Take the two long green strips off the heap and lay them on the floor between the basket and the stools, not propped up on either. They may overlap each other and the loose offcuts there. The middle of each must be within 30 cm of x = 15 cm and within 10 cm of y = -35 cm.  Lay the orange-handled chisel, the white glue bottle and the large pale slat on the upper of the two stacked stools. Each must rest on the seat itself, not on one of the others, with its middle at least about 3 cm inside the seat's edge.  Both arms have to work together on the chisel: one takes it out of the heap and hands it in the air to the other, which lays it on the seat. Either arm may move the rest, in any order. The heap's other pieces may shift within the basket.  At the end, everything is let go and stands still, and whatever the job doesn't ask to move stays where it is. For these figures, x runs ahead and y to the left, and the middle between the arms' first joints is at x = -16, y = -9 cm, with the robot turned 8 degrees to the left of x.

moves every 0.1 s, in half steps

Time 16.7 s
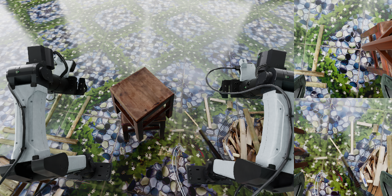C557 R591632338502588548600500496098 L425633344504588547600499494098

R513508490498500500460
R527516480496500501460
R551532460490500501478
R565540444490496501500
R580550426486492502500
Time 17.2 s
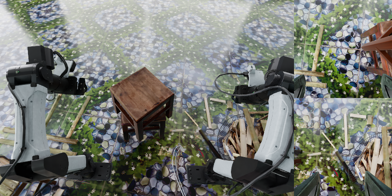C557 R603638332504591542600500490058 L425633344504588547600499494098

R589558414484488502500
R592564412484484502500
R590568412482482503500
R591572416480480505500
R595576420480478505500
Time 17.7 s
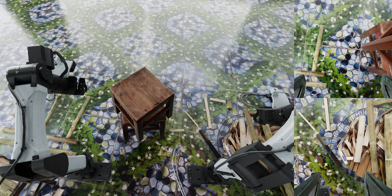C557 R626651313505595530599499487058 L425633344504588547600499494098

R597578419481480507500
R602576421482480505500
R604578420482482501500
R608580420482484499500
R610582420482486499500
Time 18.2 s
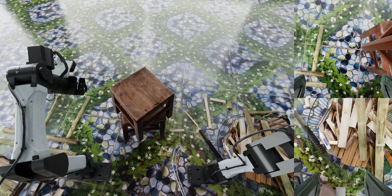C557 R648668296499598518599503490058 L425633344504588547600499494098

R612584419484486498500
R614586421483488496500
R614586423483488494500
R610588425485490494500
R609590428485490496500
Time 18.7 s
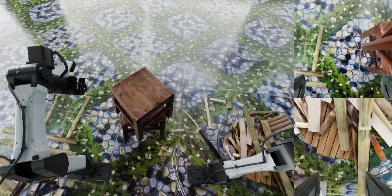C557 R670688280498600507600502492058 L425633344504588547600499494098

R596580434487492496500
R583570444488492498500
R557548459492494497500
R540532472494494499500
R518516485
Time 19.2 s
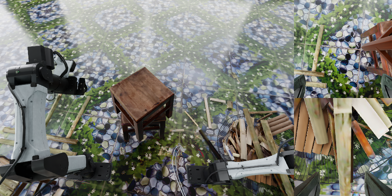C557 R683701270501600501600499493058 L425633344504588547600499494098

R507506493
R500502498
R498502498
R498502498
R496504499
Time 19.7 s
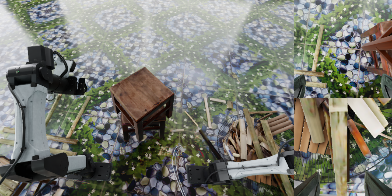C557 R685701270502600500600498494058 L425633344504588547600499494098

R492504499501498506500
R490504499501500506500
R492502499
R494500499
hold
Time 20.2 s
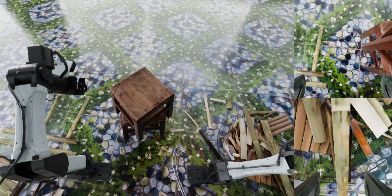C557 R684701269500600500600500495058 L425633344504588547600499494098

hold
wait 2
R500528502
R500554500498500500500
R498580500
R496596501
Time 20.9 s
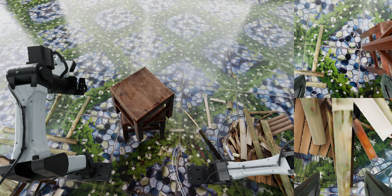C557 R683708269498600500600502495058 L425633344504588547600499494098

R502570500
R510558499497500492500
R514550500499500490500
R508554499497500492500
R504544499
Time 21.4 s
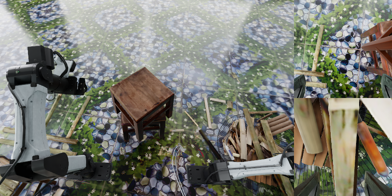C557 R683719269499600500600501495058 L425633344504588547600499494098

R502540500
R504534499
R502534500
R500534498
R496534499
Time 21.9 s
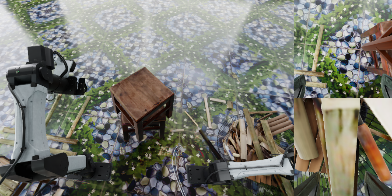C557 R684724269500600500600500495058 L425633344504588547600499494098

R496532499
R496530499
R496528499
R496522499
R494518499
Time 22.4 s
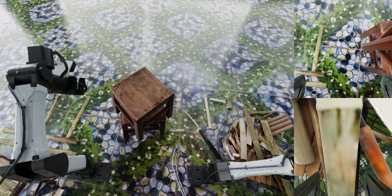C557 R684727269501600500600499495058 L425633344504588547600499494098

R494514501
R494514499
R494512499
R492512499
R494512499
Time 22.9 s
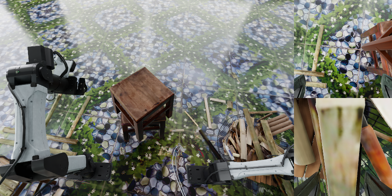C557 R684728269501600499600499495058 L425633344504588547600499494098

R496508499
hold
hold
hold
hold
hold
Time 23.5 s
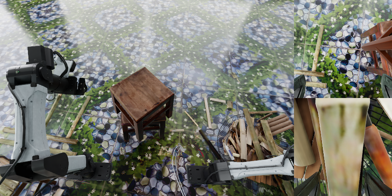C557 R683728269501600499600499495058 L425633344504588547600499494098

R500498500500500500460
R500498500500500500460
R500498500500500500461
R500498500500500500466
R500498500500500500466
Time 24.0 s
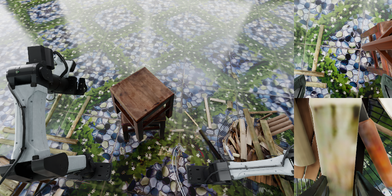C557 R683729269501600499600499495036 L425633344504588547600499494098

R498498500500500500466
R500480500
R500462500
R496424503
R499386506
R489352536501502494490
R477332566503502490490
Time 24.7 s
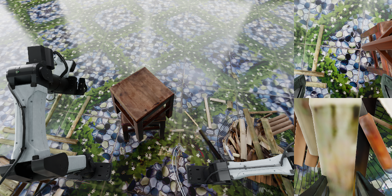C557 R680718270498600498600502494036 L425633344504588547600499494098

R444368605503504492490
R416418629504506497490
R392470637503510504490
R394492635503514504490
R406490633504516497490
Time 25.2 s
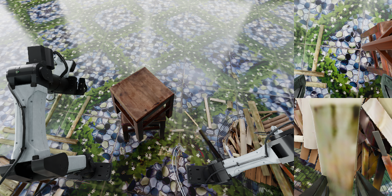C557 R664708293496600497600504497036 L425633344504588547600499494098

R422480634507518491490
R429476638508520487490
R427478640510520486490
R414484636511522490490
R408488631511522490490
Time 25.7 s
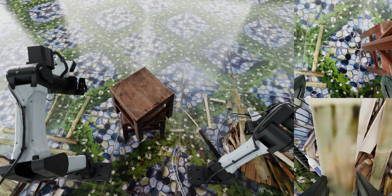C557 R642710321497600495600503494036 L425633344504588547600499494098

R396490620511522492490
R389494615513520492490
R379498598513520494490
R371500589513520494490
R372510577516520496490
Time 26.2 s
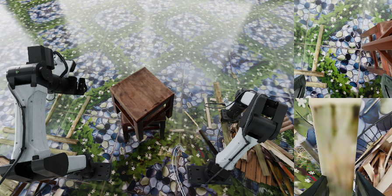C557 R615714339498600493600501491036 L425633344504588547600499494098

R375520575516520496490
R404542564516518496490
R429560557516518498490
R463590540512516498490
R486606528510514499490
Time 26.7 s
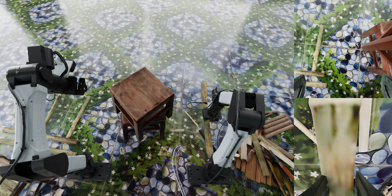C557 R597727345500600494599499486036 L425633344504588547600499494098

R500596526512510498490
R505582534516506498490
R507554537518504497490
R505538538516502498490
R505526534514502498490
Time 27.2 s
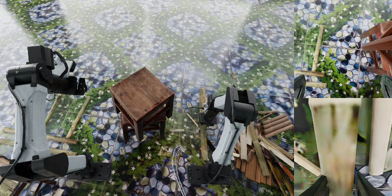C557 R597741345500600496599499483036 L425633344504588547600499494098

R504522528512502498490
R503514524510502499490
R503506522508502501490
R503502518508500501490
R502500516506500501490
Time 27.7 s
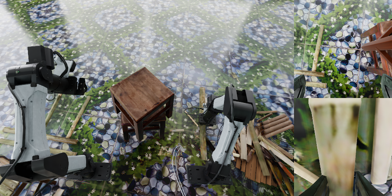C557 R597744346500600497599499483036 L425633344504588547600499494098

R500500516506500501490
R498500514
R500500514
R500498512
R501498510
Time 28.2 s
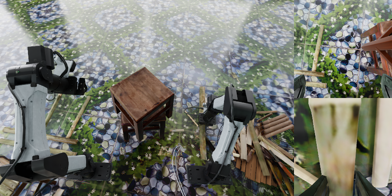C557 R597744347500600499599500483036 L425633344504588547600499494098

R501498508
R501498508
R501498506
R501498504
hold
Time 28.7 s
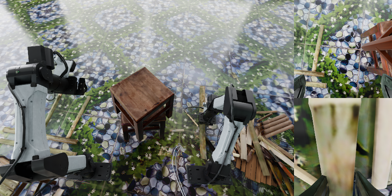C557 R597744348500600500599500483036 L425633344504588547600499494098

hold
hold
R502500500500500498524
R502500500500500498524
R502500500500500498521
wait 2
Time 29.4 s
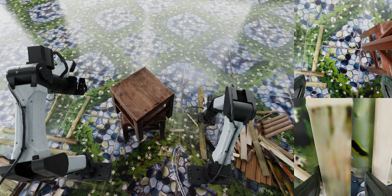C557 R597744348500600500599500483058 L425633344504588547600499494098

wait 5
R500480498
R500462498
R500420498
R500378502
R516340496
R528324484502498500500
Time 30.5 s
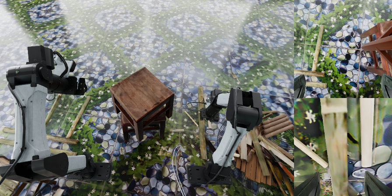C557 R598727350501600503598500482058 L425633344504588547600499494098

R561346449498494500500
R591376416496490503500
R614428391492486503500
R621466384494480503500
R619494384496472503500
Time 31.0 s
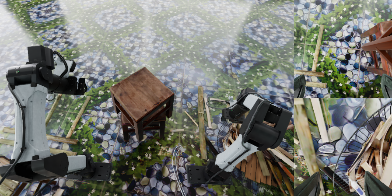C557 R622709336503600504598498479058 L425633344504588547600499494098

R615504388499468504500
R617504400505466503500
R618504408507464503500
R622508418508464501500
R624510423508464501500
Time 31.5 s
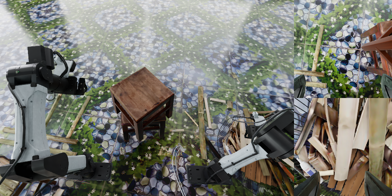C557 R650711313503600504599498486058 L425633344504588547600499494098

R608508434508466501500
R593506444508470503500
R557504463507472505500
R531502479507476507500
R503502495505480507500
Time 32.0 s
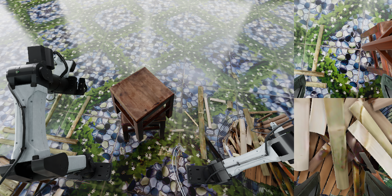C557 R669712301505600507600496496058 L425633344504588547600499494098

R490500503505486509500
R485500506505490507500
R487500508505492507500
R487500508505494507500
R487500508505494507500
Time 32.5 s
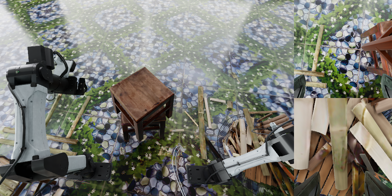C557 R668712301503600508600497500058 L425633344504588547600499494098

R491500505503496506500
R492500503
R496500503
hold
hold
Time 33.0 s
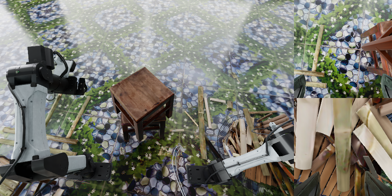C557 R667712302500600509600500501058 L425633344504588547600499494098

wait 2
R502522502
R503546504
R503566506
R503574506
R501554504
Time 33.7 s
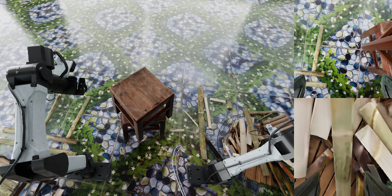C557 R667721302499600508600501501058 L425633344504588547600499494098

R501548508
R503542510
R499546508
R495538505
R492534503
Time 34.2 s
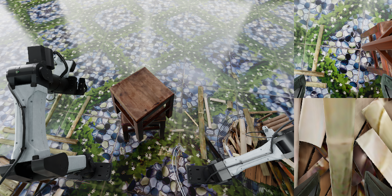C557 R668728303500600509600500502058 L425633344504588547600499494098

R497528505
R495528505
R490530503
R490530503
R490528503
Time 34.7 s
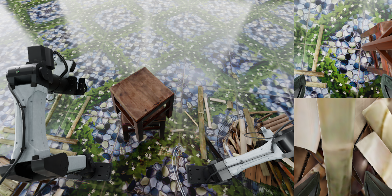C557 R669732303501600509600499502058 L425633344504588547600499494098

R490528503
R490522503
R490516501
R490512501
R490510499
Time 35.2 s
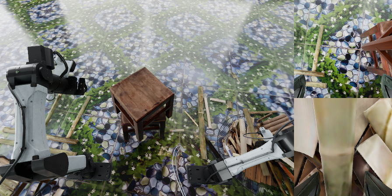C557 R669734304501600509600499502058 L425633344504588547600499494098

R490510499
R490510499
R490508499
R494504501
hold
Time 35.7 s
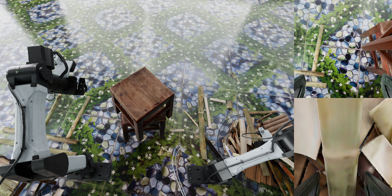C557 R668735304501600509600499501058 L425633344504588547600499494098

hold
hold
R498500498498500500460
R498500498498500500460
R496500499498498502461
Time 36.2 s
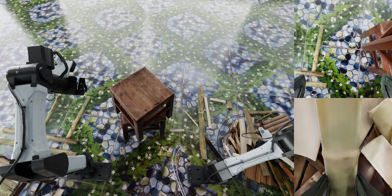C557 R668735304501600509600499500034 L425633344504588547600499494098

R498500498498498502468
R498500498498498502468
R498500498498498502468
R500480498
R500460498
R500420498
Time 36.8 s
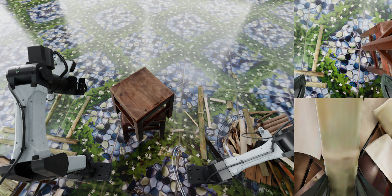C557 R666734303498600508600502500034 L425633344504588547600499494098

R506380501
R494336511501502492490
R481308525504504487490
R429344539503508490490
R382394547499512496490
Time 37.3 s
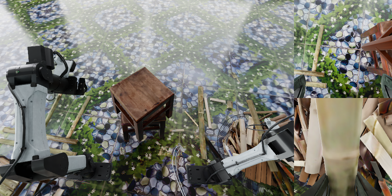C557 R660709308501600508600499501034 L425633344504588547600499494098

R343456549496516503490
R335488548495522505490
R350496550496526499490
R365492556501530492490
R372492565505530489490
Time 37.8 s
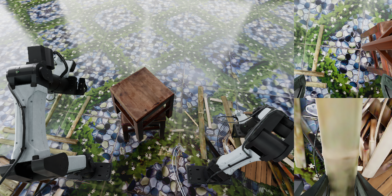C557 R622709317495600498600505499034 L425633344504588547600499494098

R372494567508530489490
R373502569508530489490
R369506571511530490490
R371516573511530490490
R373526575513532492490
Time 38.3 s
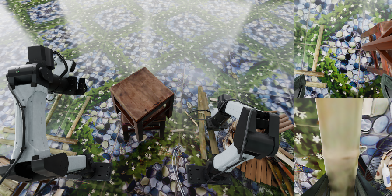C557 R591712327498600496600502495034 L425633344504588547600499494098

R398552563511530494490
R421574554512528496490
R460592546514526498490
R484602543516522498490
R500596540518516499490
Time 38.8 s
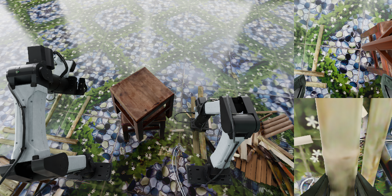C557 R577730330499600491599499486034 L425633344504588547600499494098

R504586544520510499490
R503560548522506499490
R503540548522504499490
R504526544520504499490
R503522538518504499490
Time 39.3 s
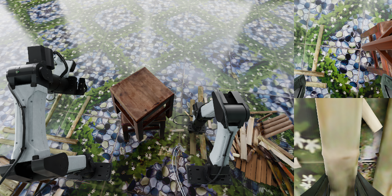C557 R577742332499600495599500484034 L425633344504588547600499494098

R504514530514504498490
R504506526512502498490
R503500522510502499490
R505498520510502499490
R505498518508502499490
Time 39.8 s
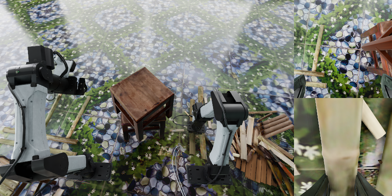C557 R577744333499600497599500483034 L425633344504588547600499494098

R505498518508502499490
R504498516508502499490
R504498512506502499490
R503498508
R503498504
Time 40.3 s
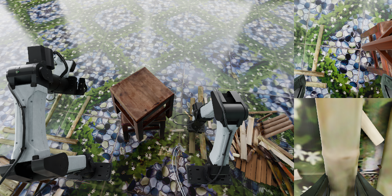C557 R577744335500600500599500483034 L425633344504588547600499494098

R502498502
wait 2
R500498500500500500524
R500498502500500500524
R500498502500500500522
hold
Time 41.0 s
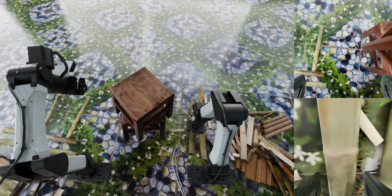C557 R577744335500600500599500483057 L425633344504588547600499494098

hold
hold
hold
hold
R499498504
R499498504
R501498504
R501498504
R501498504
R499498504
R499498504
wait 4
R500480500
R500460502
R500422500
R501396494
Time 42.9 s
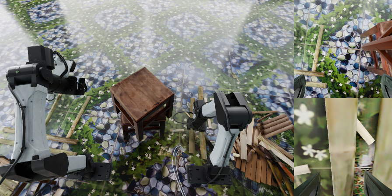C557 R577736337500600503598501483057 L425633344504588547600499494098

R511370480494506501500
R523356464490510501500
R557368435486526502488
R584388411482540503488
R609432387479556505493
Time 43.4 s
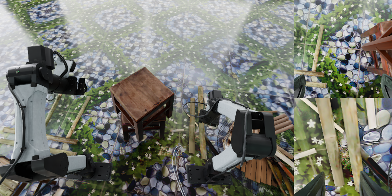C557 R588708334501600509594502467045 L425633344504588547600499494098

R618466380479564509500
R617492384483568510500
R607506388486568512500
R597510399490564512500
R594510410494564511500
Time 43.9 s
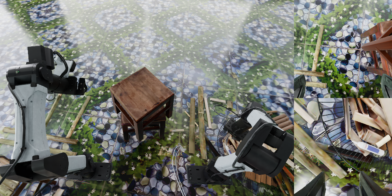C557 R616704314502600503565501424045 L425633344504588547600499494098

R594508420497566510500
R595508428497566510500
R598506435499568510500
R598508437499570510500
R596508438501572510500
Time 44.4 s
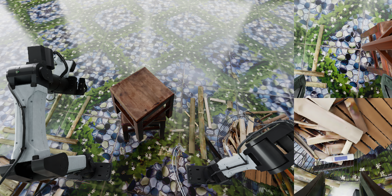C557 R639704298502600502521501402045 L425633344504588547600499494098

R594510438502574512500
R594510436502574512500
R596512436502576512500
R597512433502576514500
R597514433502576514500
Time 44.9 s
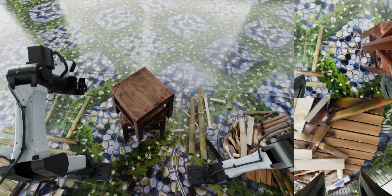C557 R664703284502600502471503404045 L425633344504588547600499494098

R601516431504578514500
R599516429504578516500
R603518427504578516500
R602520425505578518500
R586522435505568518500
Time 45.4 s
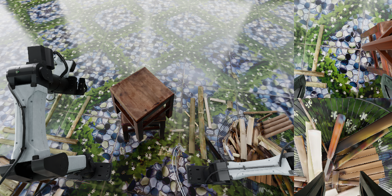C557 R693702268506600503429506430045 L425633344504588547600499494098

R567526444505560520500
R531528463505544521500
R511530478505532523500
R483532494505518523500
R476532501505510521500
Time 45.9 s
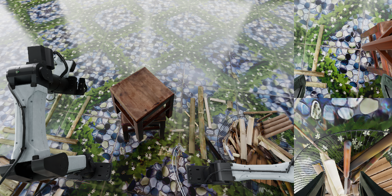C557 R704701259505600504413506450045 L425633344504588547600499494098

R468534505503504520500
R479532505502502516500
R482532505502502512500
R486532504502502512500
R486530504501500510500
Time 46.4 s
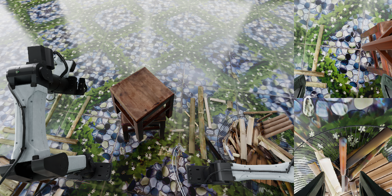C557 R702703260500600504412502452045 L425633344504588547600499494098

R488524504501500508500
R494510503
hold
hold
hold
hold
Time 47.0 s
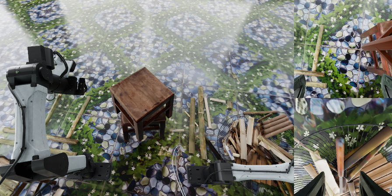C557 R701706260497600505412500452045 L425633344504588547600499494098

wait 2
R502496500
R502496500
R503520504502500500500
R501542510
R504564512504502501500
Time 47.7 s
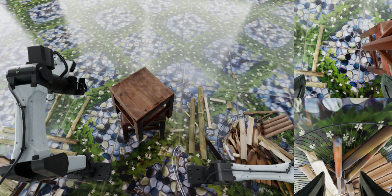C557 R699710260494600506412498452045 L425633344504588547600499494098

R510570515
R518572514505502495500
R514580514506502497500
R514562510
R513558508
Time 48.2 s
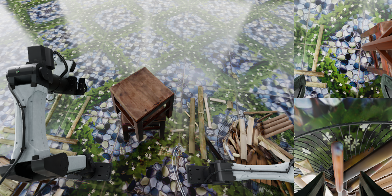C557 R699721263493599508412498453045 L425633344504588547600499494098

R511552506
R511552505
R509544505
R508540503
R507536503
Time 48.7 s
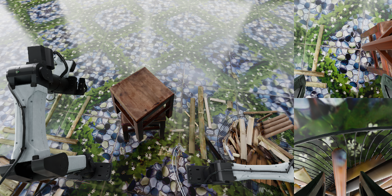C557 R699727263494599509412499453045 L425633344504588547600499494098

R505534503
R505536503
R503536504
R503536504
R503534504
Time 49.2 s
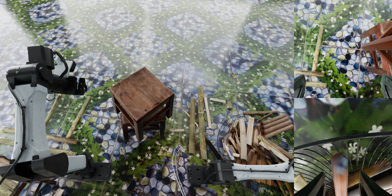C557 R699731264495599509412499453045 L425633344504588547600499494098

R502528502
R502524502
R502518502
R504516501
R502516502
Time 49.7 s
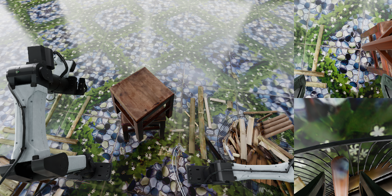C557 R700733264495599509412500453045 L425633344504588547600499494098

R502516502
R502512502
R502506500
hold
hold
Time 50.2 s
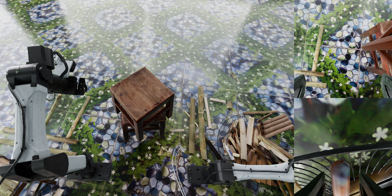C557 R700735264495599509412500453045 L425633344504588547600499494098

hold
hold
hold
R500498500500500500460
R502498500500500500460
R500498500500500500477
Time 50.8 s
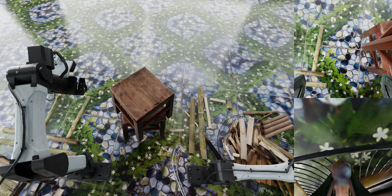C557 R700735264495599509412500453020 L425633344504588547600499494098

R500498500500500500482
R500498500500500500482
R500498500500500500482
R500480500
R498460500
R494420501
R494378501
R489326508501498494490
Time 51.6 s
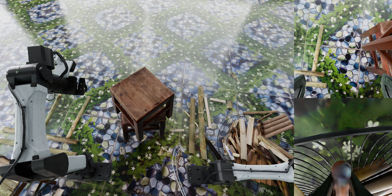C557 R697733264490599509412496453020 L425633344504588547600499494098

R488284516502494488490
R464272533506488483490
R434286550508482485490
R399326569511474490490
R380360582515468492490
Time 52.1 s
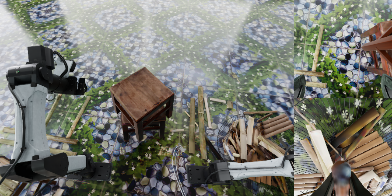C557 R688695272498599511415504447020 L425633344504588547600499494098

R373384589517462490490
R375390589518460487490
R382386590519460481490
R384386590519462479490
R376390591519462481490
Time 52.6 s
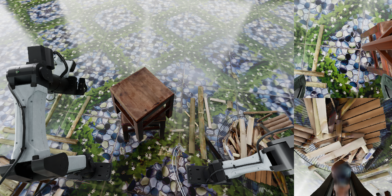C557 R663675290501598520431515429020 L425633344504588547600499494098

R371392589520462483490
R369396588520462485490
R367400584520462487490
R362406583521462489490
R358412579519464491490
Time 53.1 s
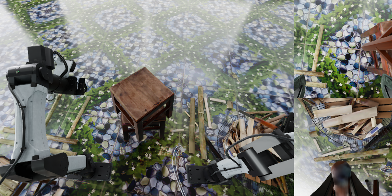C557 R639656309503595532455530416020 L425633344504588547600499494098

R351420574517466493490
R348426568517468493490
R345432563515470494490
R345436559515472494490
R346442553513472492490
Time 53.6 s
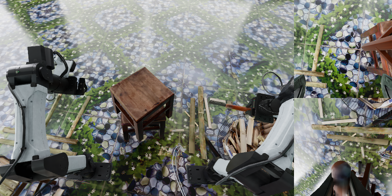C557 R606644325495592538483537409020 L425633344504588547600499494098

R351446548513476492490
R355452543513478490490 L514496496502506502460
R356458541515480490490 L527494492507512503460
R358464539515482492490 L552486482513524506467
R361466544517482493490 L571480476520534511487
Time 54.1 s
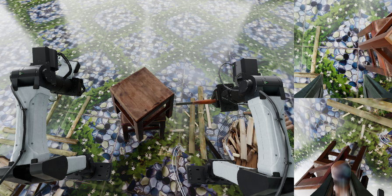C557 R570640332487592536512538408020 L431633342507587548599500486050

R360470553517482493490 L592468468528544514493
R359476559516482496490 L602464467533550517500
R355476559518480497490 L609464468537554519500
R353472558518480499490 L609464474537554519500
R350470556518476499490 L610468478537552519500
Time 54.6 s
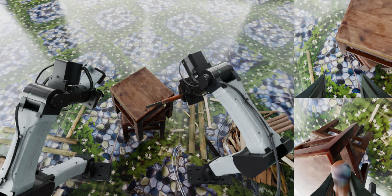C557 R537640339483593533534537414020 L456627333522578558585514449046

R348468556518476501490 L613470484539552519500
R368472551516478502490 L614480490539548519500
R387476543514480502490 L612484494541546516500
R424476531512486500490 L599486502538538513500
R452476519512490500490 L588490509534532509500
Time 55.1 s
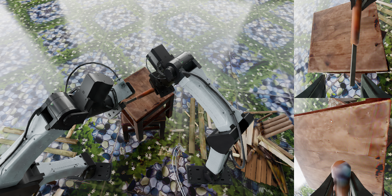C557 R511640347477592533548540422020 L480626326538570561557534425046

R481478511510496499490 L567490517527522506500
R499478506508498499490 L549494519523514505500
R505480507508500499490 L529492516516508502500
R505482507508500501490 L516490514512504498500
R505484507510500501490 L508490513510500499500
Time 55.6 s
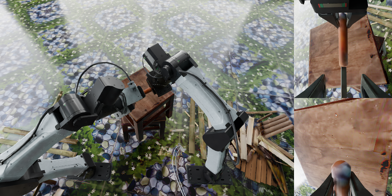C557 R509639347477592532549540422020 L487626327542566563548542423046

R503484508510500501490 L506492511508498499500
R503484508508500501490 L505496509506498499500
R501484506508500503490 L503496508
R499484504507498503490 L503498506
R498486502507498503490 L503498504
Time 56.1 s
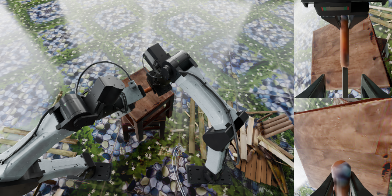C557 R509639348478591535549541423020 L488625328542564565549544425046

R500488500
R500488498
R501490496
R501496496
hold
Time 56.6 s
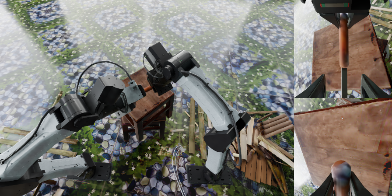C557 R509637349476590537549544424020 L488625329542564565549544425046

hold
R500504500
R500504500
R500504500
R500504500
R500504500
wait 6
L512516514
L522532529
L522528527
L525524533
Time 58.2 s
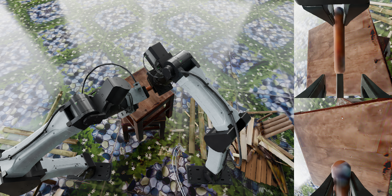C557 R509637348476590537549544425020 L490631331539566564548545424046

L523510533503500493500
L523510535505500491500
L518506526503502493500
L517504522503502493500
L515500522503502493500
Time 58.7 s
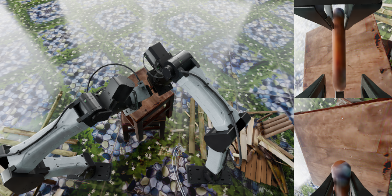C557 R509637348476590537549544425020 L493634335540565564548545424046

L513502522503500493500
L513506520
L513506518
L511504519
L511504519
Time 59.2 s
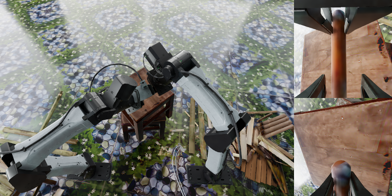C557 R509637348476590537549544425020 L495637338540565564548545425046

L509500517
L506496511
L503494510
L501492508
L501494506
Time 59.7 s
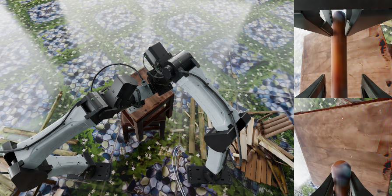C557 R509637348476590537549544425020 L496637339541565564548545425046

L501494506
L501494504
L500496502
hold
hold
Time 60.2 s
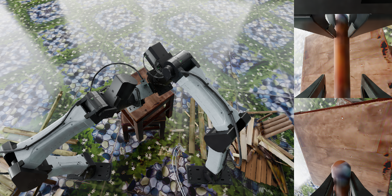C557 R509637348476590537549544425020 L496637340542564565549544425046

hold
L500500500500500500460
L500500500500500500460
L500500500500500500475
L500500500500500500484
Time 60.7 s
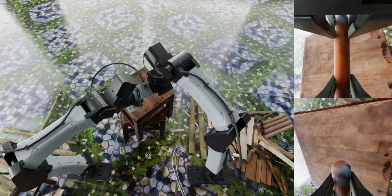C557 R509637348476590536549543425020 L496637340542564565549544425017

L500500500500500500484
L500500500500500500484
R500500500500502500530
R500500500500502500530
R500502500500502500524
hold
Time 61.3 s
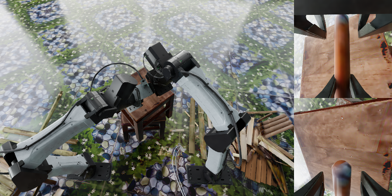C557 R509637348476590536549543424048 L496637340542564565549544425017

hold
hold
R512484500502500502500
R526470498
R563460489508490497488
R596452480511478492488
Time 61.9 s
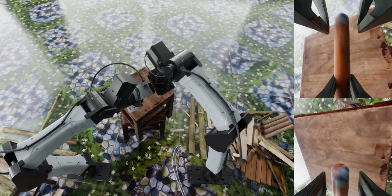C557 R513636349477590536550543425040 L496637340542564564549544425017

R636464462516458482494
R658474447520442473500
R665492440521430465500 L496498503
R658500445523420462500 L496498503
R646518449521418463500 L495498505500490498490
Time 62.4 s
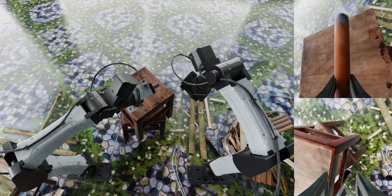C557 R547635339483591537575537445037 L496637340543564564548544424017

R640532447521418465500 L491498505499484496490
R627550443519422467500 L485498510496470488490
R619558442522424471500 L483500510493460483490
R605570442523428475500 L476500514491446477490
R596580448523432478500 L472502516488436475490
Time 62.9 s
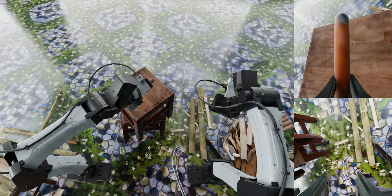C557 R578650325488593535594523473037 L493637342533563571566538435017

R584590450523436480500 L470504516486428472490
R578596454524440482500 L466498519486424472490
R574598455524442482500 L464488519489422467490
R575600457526444482500 L460484518491420467490
R577600459526446482500 L458490514491422469490
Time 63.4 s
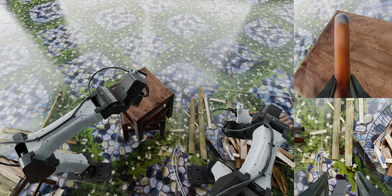C557 R597674310486592536598518492037 L488638346511565575593520469017

R579602460525446480500 L457498512490424471490
R583604462525446480500 L461504510491432477490
R587606461525446478500 L463506507491438481490
R591606461527448476500 L462512505494446485490
R596606462526450472500 L461516508494450487490
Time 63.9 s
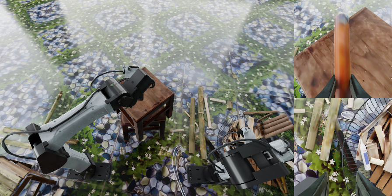C557 R614699296482591539598514511037 L485640349495570571600504503017

R586592467524456472500 L465532507497460490490
R579580472522460473500 L473544510497468494490
R561552485519468475500 L481544507500478498490
R548534493515476480500 L487544506500484502490
R535508503514482484500 L491534505503490504490
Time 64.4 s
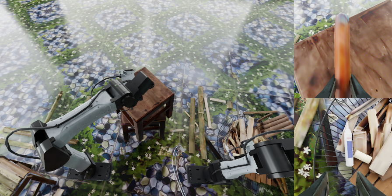C557 R625715289484590541596504528037 L482648350488572568598499518017

R525496506513490490500 L493526505503492504490
R513490508512494496500 L490516503503494504490
R505490509510496499500 L490506503503496504490
R502490512510498501500 L490504501503496506490
R500490512508498503500 L488504500501496506490
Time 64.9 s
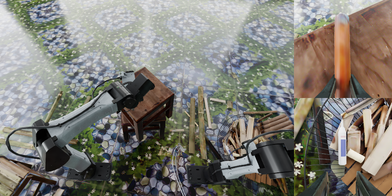C557 R627715290487590543595499532037 L483650351488572569598498519017

R499490510508500503500 L488504498501496506490
R497494507505500503500 L488504498501496506490
R490496503 L488504498501496506490
R490498499 L490504497499498506490
R492500499 L493504495
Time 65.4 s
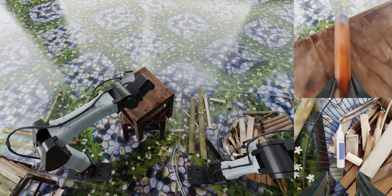C557 R627714291486588545595499532037 L482650351486571569598499520017

R496500499 L495504495
L495504497
L497504496
L497504496
L499502496
L500502498
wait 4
L502502498498500500524
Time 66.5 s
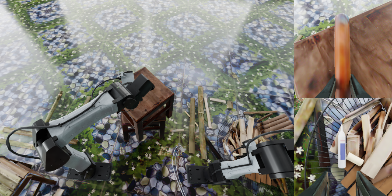C557 R627714291485588545595499532037 L481650351485570569598501521019

L502502500500500500524
L502502500500500500520
L508504499
L508504499
L508504499
L506484497
L505466493
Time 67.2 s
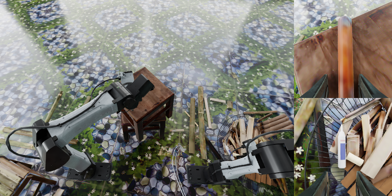C557 R627714291485588545595499532037 L480650350483571569598502522040

L496434486497502496500
L487406482
L450406477495508497540
L413424474490512499540
L364454471480520503521
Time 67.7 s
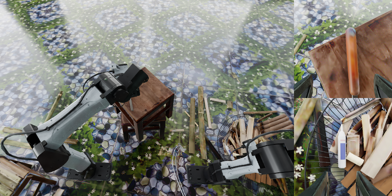C557 R627714291485588545595499532037 L474638348487575565598501519079

L336460473478528499500
L334472469476536499500
L348486469474544500500
L385498474474550500500
L410500481478552499500
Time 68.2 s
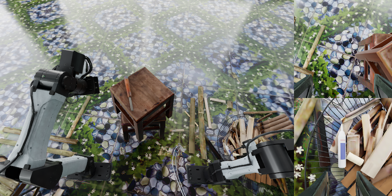C557 R627714291485588545595499532037 L436635344493586551599501513079

L449488485488548498500
L473482492496542499500
L497482496502532500500
L506482499504524499500
L507480503508514501500
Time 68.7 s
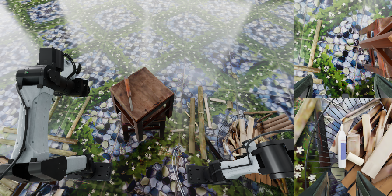C557 R627714291485588545595499532037 L430635342502590544600499497079

L503478506510508501500
L501480506510504501500
L499480506510504501500
L499480506510502501500
L499482506508502501500
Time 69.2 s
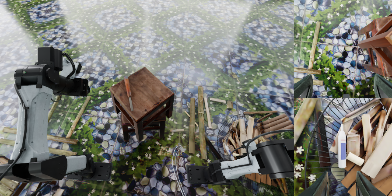C557 R627714291485588545595499532037 L430634342504589545600499494079

L499488504506500501500
L498492502
L498494502
L500496500
hold
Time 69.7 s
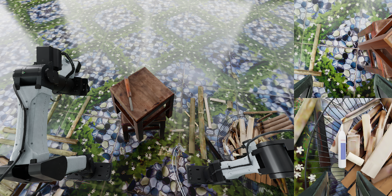C557 R627714291485588545595499532037 L430633343504588547600499493079

hold
hold
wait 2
R497520510
R493540521
R492558527
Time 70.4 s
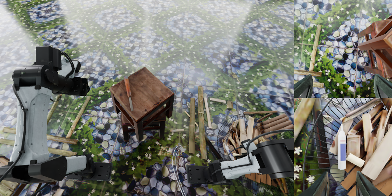C557 R626717292486588545595499533037 L430632343504588547600500493079

R491568534
R499566533
R505556532
R510546527504504497500
R509530521504504497500
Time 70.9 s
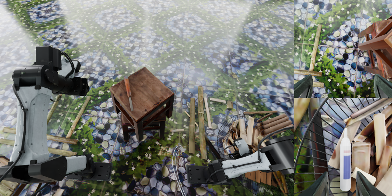C557 R624728296485589544594500533037 L430632343503588547600500494079

R507526517
R501524518
R495526519
R492524517
R492522517
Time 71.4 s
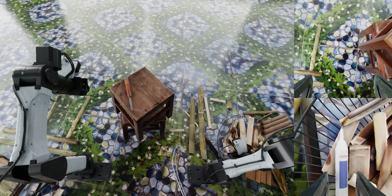C557 R624731298487589544595498533037 L430632343503588547600500494079

R494522517
R492522517
R492516513
R494512511
R493508509
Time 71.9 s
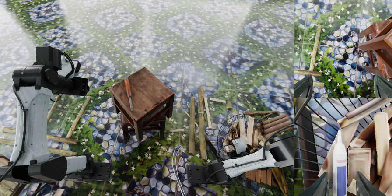C557 R625733299488589544595497532037 L430632343503588547600500494079

R491508507503502506500
R489508508503502506500
R489508508503500506500
R491506507503500506500
R495502507
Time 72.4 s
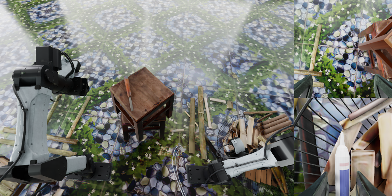C557 R623734300486589544595499532037 L430632343503588547600500494079

R501498504
R503498504
hold
hold
hold
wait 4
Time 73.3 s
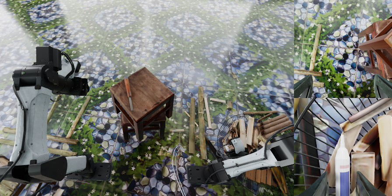C557 R623734300486588545595499532037 L430633343503588547600500494079

hold
hold
hold
hold
R500500498500500500463
R500500498500500500464
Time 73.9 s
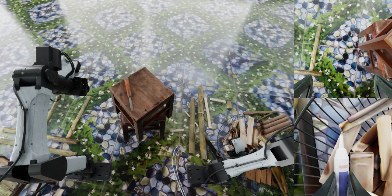C557 R624734300486588545595499532017 L430633343503588547600500494079

R500500498500500500485
R500500498500500500485
R500500498500500500485
R500482498
R500464498
R500424500
R502392500
R494358503
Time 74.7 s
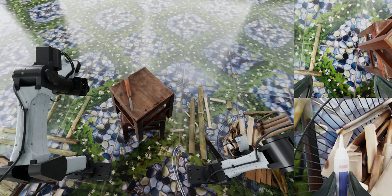C557 R626723301489588546595495532017 L430633343503588547600500494080

R476344503
R449338509498500512490
R428340517496500517490
R407348526495502519490
R397354531495504519490
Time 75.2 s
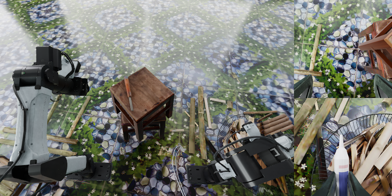C557 R621691307491588547593491535017 L430633343503588547600500494080

R390364536495508519490
R388370536494510517490
R390374538492514515490
R397376539492516513490
R403378540491518509490
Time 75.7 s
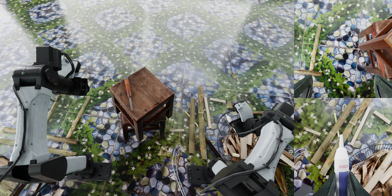C557 R601666317484587547592495540017 L430633343503588547600500494080

R409382539491522507490
R404390538493524505490
R405396540492526503490
R397412541492526503490
R395422545494528503490
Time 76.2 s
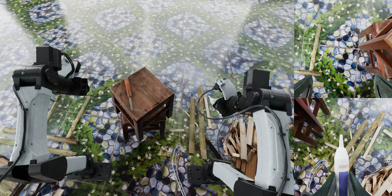C557 R573641329479588543590500543017 L430633343503588547600500494080

R387438545498530500490
R386448547500532500490
R380462548504532501490
R376470552507532503490
R372480551509530505490
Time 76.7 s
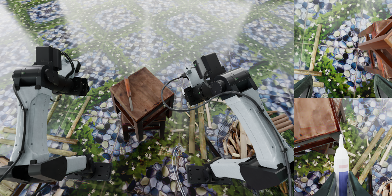C557 R542636335479590538591503542017 L430633343503588547600500494080

R365482556513528506490
R363484556515526508490
R355480561518522510490
R357480561518520510490
R361480558518518510490
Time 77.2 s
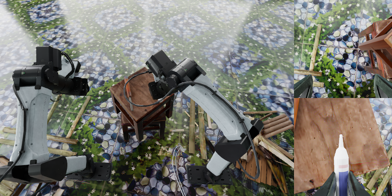C557 R510637342479590539592505538017 L430633343503588547600500494080

R394500548511518505490
R424518535504516497490
R469538525498514488490
R495548519495512482490
R510542513498510486490
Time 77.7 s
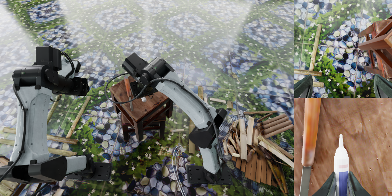C557 R496646345484593534594503534017 L430633343503588547600500494080

R510528513503508492490
R506520515507506495490
R503510518512506500490
R501506520512506500490
R501504518512506500490
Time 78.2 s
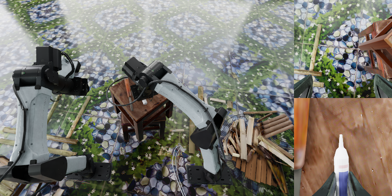C557 R497650345487594533594502533017 L430633343503588547600500494080

R501504518510506499490
R503504518510506499490
R502504516508504497490
R502504516508504497490
R502504516508504497490
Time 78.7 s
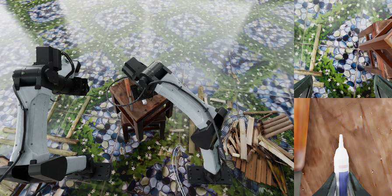C557 R497650345487593534595502532017 L430633343503588547600500494080

R502504514508504497490
R504504512506504497490
R504504512
R503504510
R501504510
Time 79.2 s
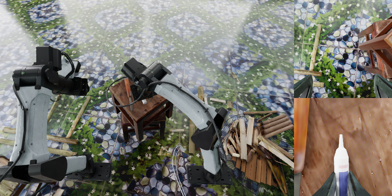C557 R497650346487593536595501532017 L430633343503588547600500494080

R501502504500500500524
R500500498498498500524
R500500498498498500519
R498496498
R498496498
R498496500
R498496500
R498496498
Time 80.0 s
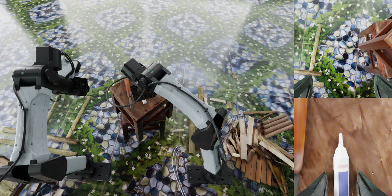C557 R497651346488593535595500532039 L430633343503588547600500494080

R498494498
R498494498
R498494500
hold
hold
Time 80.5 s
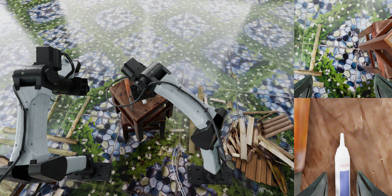C557 R496650345487593535595501532039 L430633343503588547600500494080

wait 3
R504482497505500503500
R505462495507500505500
R529432488510502511515
R554404480514504514515
R605416471512508510509
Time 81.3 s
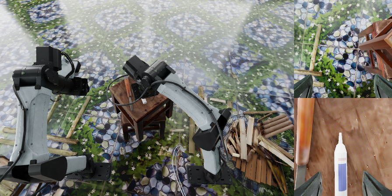C557 R499644344485592537595503532054 L430633343503588547600500494080

R649430466509512509500
R677458466505514503500
R672474473505512503500
R660490475502510502500
R654502474502508502500
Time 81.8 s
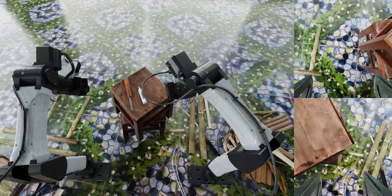C557 R535637338489592539598503519054 L430633343503588547600500494080

R651512468502506502500
R648520462502504502500
R641534457504504501500
R635546454506502501500
R624564452506500501500
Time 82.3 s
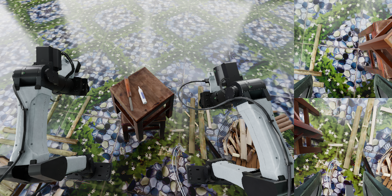C557 R570645330496593537600503505054 L430633343503588547600500494080

R616572453508498503500
R605582455510496503500
R597590456512494502500
R593596458514492500500
R593598460516492500500
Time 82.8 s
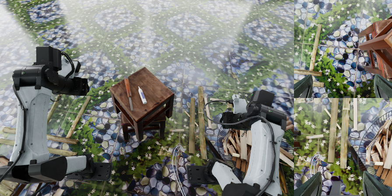C557 R593662317498594535600505493054 L430633343503588547600500494080

R594598464518492497500
R596598466520490495500
R598600468520490495500
R602602467517492493500
R606604466517492491500
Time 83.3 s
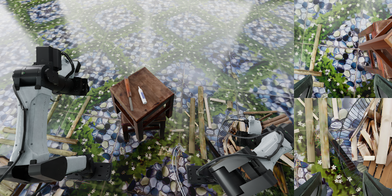C557 R614685304497593537598510483054 L430633343503588547600500494080

R608602466516494488500
R612600464516496488500
R612600464514498486500
R601586469514498486500
R594570476512498484500
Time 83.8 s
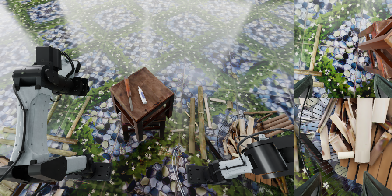C557 R636710293497592540597513478054 L430633343503588547600500494080

R577540489512498482500
R562522495512498484500
R533506503510498488500
R515498508509498495500
R501494510508498497500
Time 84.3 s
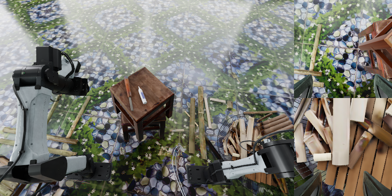C557 R645715290503591542597507479054 L430633343503588547600500494080

R497494510508498499500
R495496511508498501500
R493496509508500501500
R495496507506500501500
R495498505
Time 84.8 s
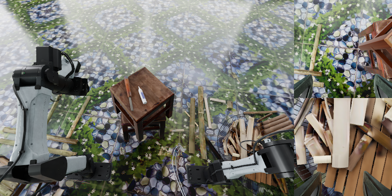C557 R645715291503590544598506479054 L430633343503588547600500494080

R494500503
R494500501
R496500499
R494502499
R496502499
R496500499
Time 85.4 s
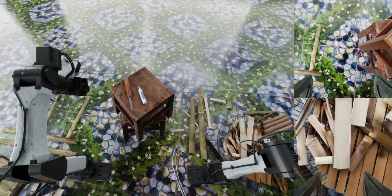C557 R645715291503589545598507480054 L430633343503588547600500494080

hold
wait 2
R501518510
R503540520
R504558528
R505570532
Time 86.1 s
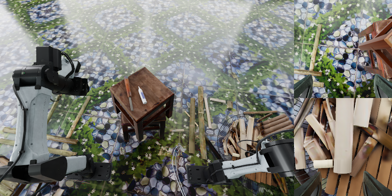C557 R644720294502589545598508480054 L430633343503588547600500494080

R507550523
R513544520
R515540520497506496500
R509546521
R502536514
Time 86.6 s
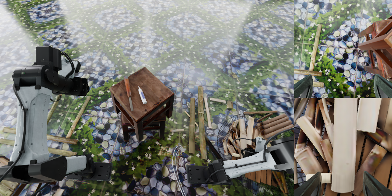C557 R645727298502589546598508480054 L430633343503588547600500494080

R505532509
R507528507
R505532507
R501532508
R501530508
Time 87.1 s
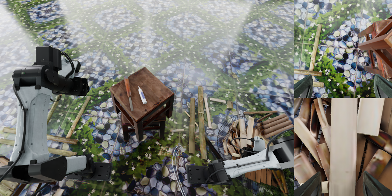C557 R645731300503589546597507479054 L430633343503588547600500494080

R501530508
R501530506
R500524502
R502518500
R500514498
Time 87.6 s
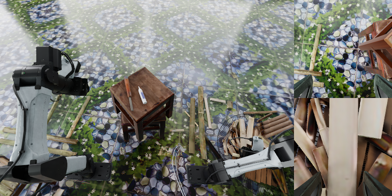C557 R646733301504589546597507479054 L430633343503588547600500494080

R500514498
R500514498
R498514498
R498512498
R502508500
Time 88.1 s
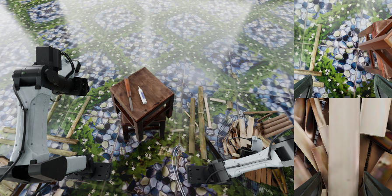C557 R645735301503590544597508478054 L430633343503588547600500494080

R504504499
hold
R504498501
R504498501
R504498501
R504498501
hold
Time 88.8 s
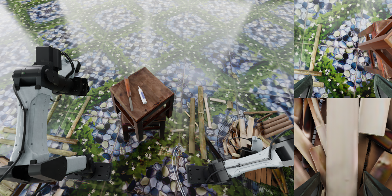C557 R645735301503590544597507478054 L430633343503588547600500494080

hold
hold
hold
R498500500500498500460
R498500500500498500460
R498500500500498500465
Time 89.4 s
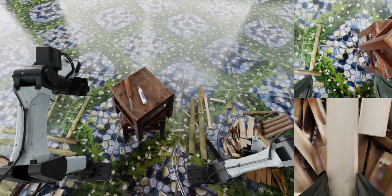C557 R645735301503590544597507478036 L430633343503588547600500494080

R500500500500500500466
R500500500500500500466
R500500500500500500466
R500480500
R500460500
R500418500
R504380501
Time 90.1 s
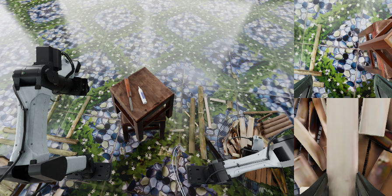C557 R645730301503590543597508478036 L430633343503588547600500494080

R497344507501498496490
R481328509502496500490
R445330514501494506490
R418338518499492510490
R389352526500488514490
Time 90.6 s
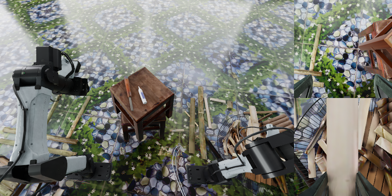C557 R643696305507589546599500483036 L430633343503588547600500494080

R375362530500486514490
R363374534500486512490
R358380537500486512490
R358384537499488510490
R363384534499490508490
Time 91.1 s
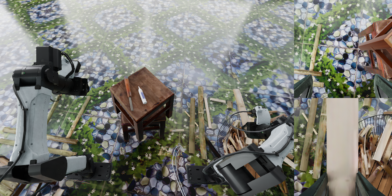C557 R619671315498588548600502500036 L430633343503588547600500494080

R369384533499494506490
R371386531497494507490
R373390530497496505490
R375394528497498505490
R374404526496502503490
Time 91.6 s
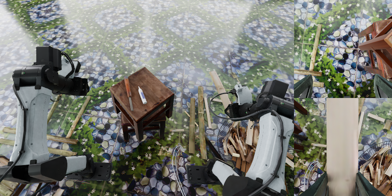C557 R590648326490588547598501519036 L430633343503588547600500494080

R374412526496504501490
R373430528494506501490
R373442530496506499490
R371458531496508499490
R367466533497508496490
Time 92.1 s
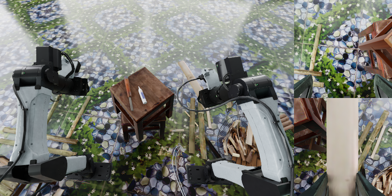C557 R557635333483590541594502534036 L430633343503588547600500494080

R366480536499510496490
R362490536500508498490
R366496536502508498490
R366496538502506500490
R392506534504506499490
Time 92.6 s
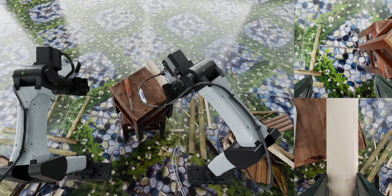C557 R524637338483592534591501542036 L430633343503588547600500494080

R415520528504506501490
R460538520506508501490
R481546521511508505490
R495542519513508504490
R497520519515508508490
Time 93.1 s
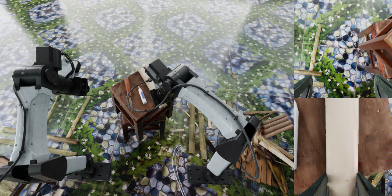C557 R516649339488595530591499542036 L430633343503588547600500494080

R498500516516506510490
R500500512513506508490
R501496510511506506490
R503494508511506505490
R503494508508506503490
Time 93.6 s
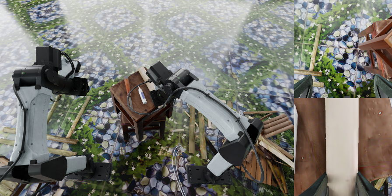C557 R516651340485593533591500541036 L430633343503588547600500494080

R503494508508506503490
R503494508508504503490
R503494508508504503490
R503494508507504503490
R503494508504504501490
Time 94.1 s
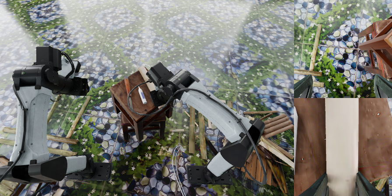C557 R516651341484592536592500540036 L430633343503588547600500494080

R503494506
R503494504
R502494502
R502494502
R500496500
R500496500
R500496500
R500496500
R500496500
R500496500
R500496500
R500496498
hold
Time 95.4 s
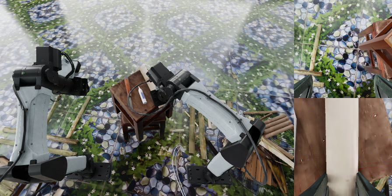C557 R516651341485592537592500539036 L430633343503588547600500494080

hold
hold
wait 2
R498500500500500500523
R498500500500500500523
R500500500500500500521
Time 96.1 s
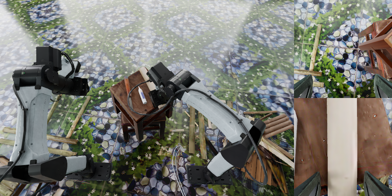C557 R516650341485592537592500539057 L430633343503588547600500494080

hold
hold
hold
R499482496
R499464492
R504434485
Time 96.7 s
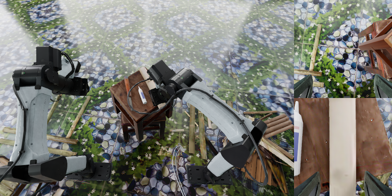C557 R516645341482590539592501539058 L430633343503588547600500494080

R511420478
R549440475495510493523
R588470477490516487523
R637506482488526486512
R668506490492532489500
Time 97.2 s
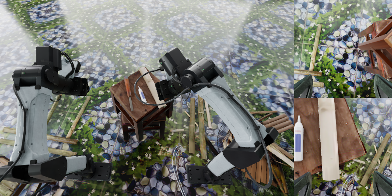C557 R528632340485589543596502530080 L430633343503588547600500494080

R680506490499534492500
R673502493501530494500
R661508497499524496500
R652514504499522496500
R626516506498514498500
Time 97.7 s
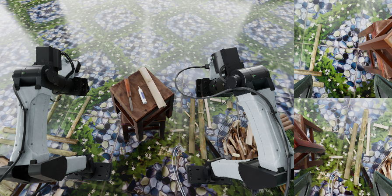C557 R567630339501588548600499500080 L430633343503588547600500494080

R602514507500508498500
R564510509500500500500
R542512508498496502500
R513510508498492502500
R501512508498492502500
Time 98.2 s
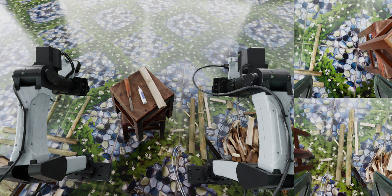C557 R581630340505587549600499493080 L430633343503588547600500494080

R493512507498492502500
R493512505496494503500
R492510503496494503500
R492510503496494503500
R494510503496496501500
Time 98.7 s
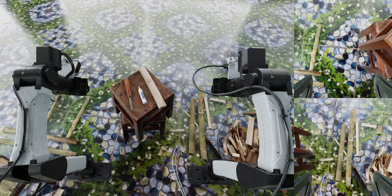C557 R580631340503587549600499495080 L430633343503588547600500494080

R496510503
R499508504
R501506504
R501506504
R500504502
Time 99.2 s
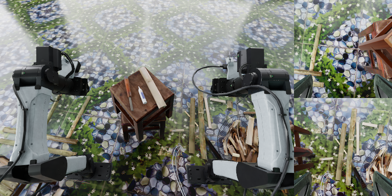C557 R580632340503588548600499496080 L430633343503588547600500494080

hold
hold
hold
hold
hold
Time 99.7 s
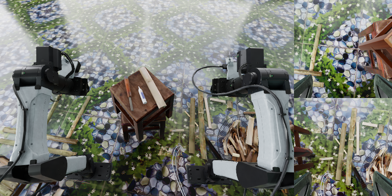C557 R580632340503588548600499496080 L430633343503588547600500494080

hold
hold
hold
hold
hold
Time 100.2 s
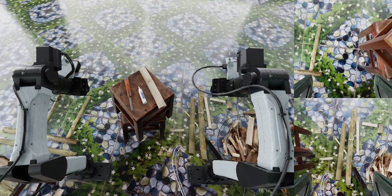C557 R580632340503588548600499496080 L430633343503588547600500494080

hold
hold
hold
hold
hold
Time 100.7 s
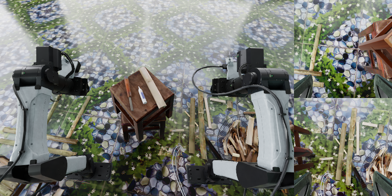C557 R580632340503588548600499496080 L430633343503588547600500494080

done
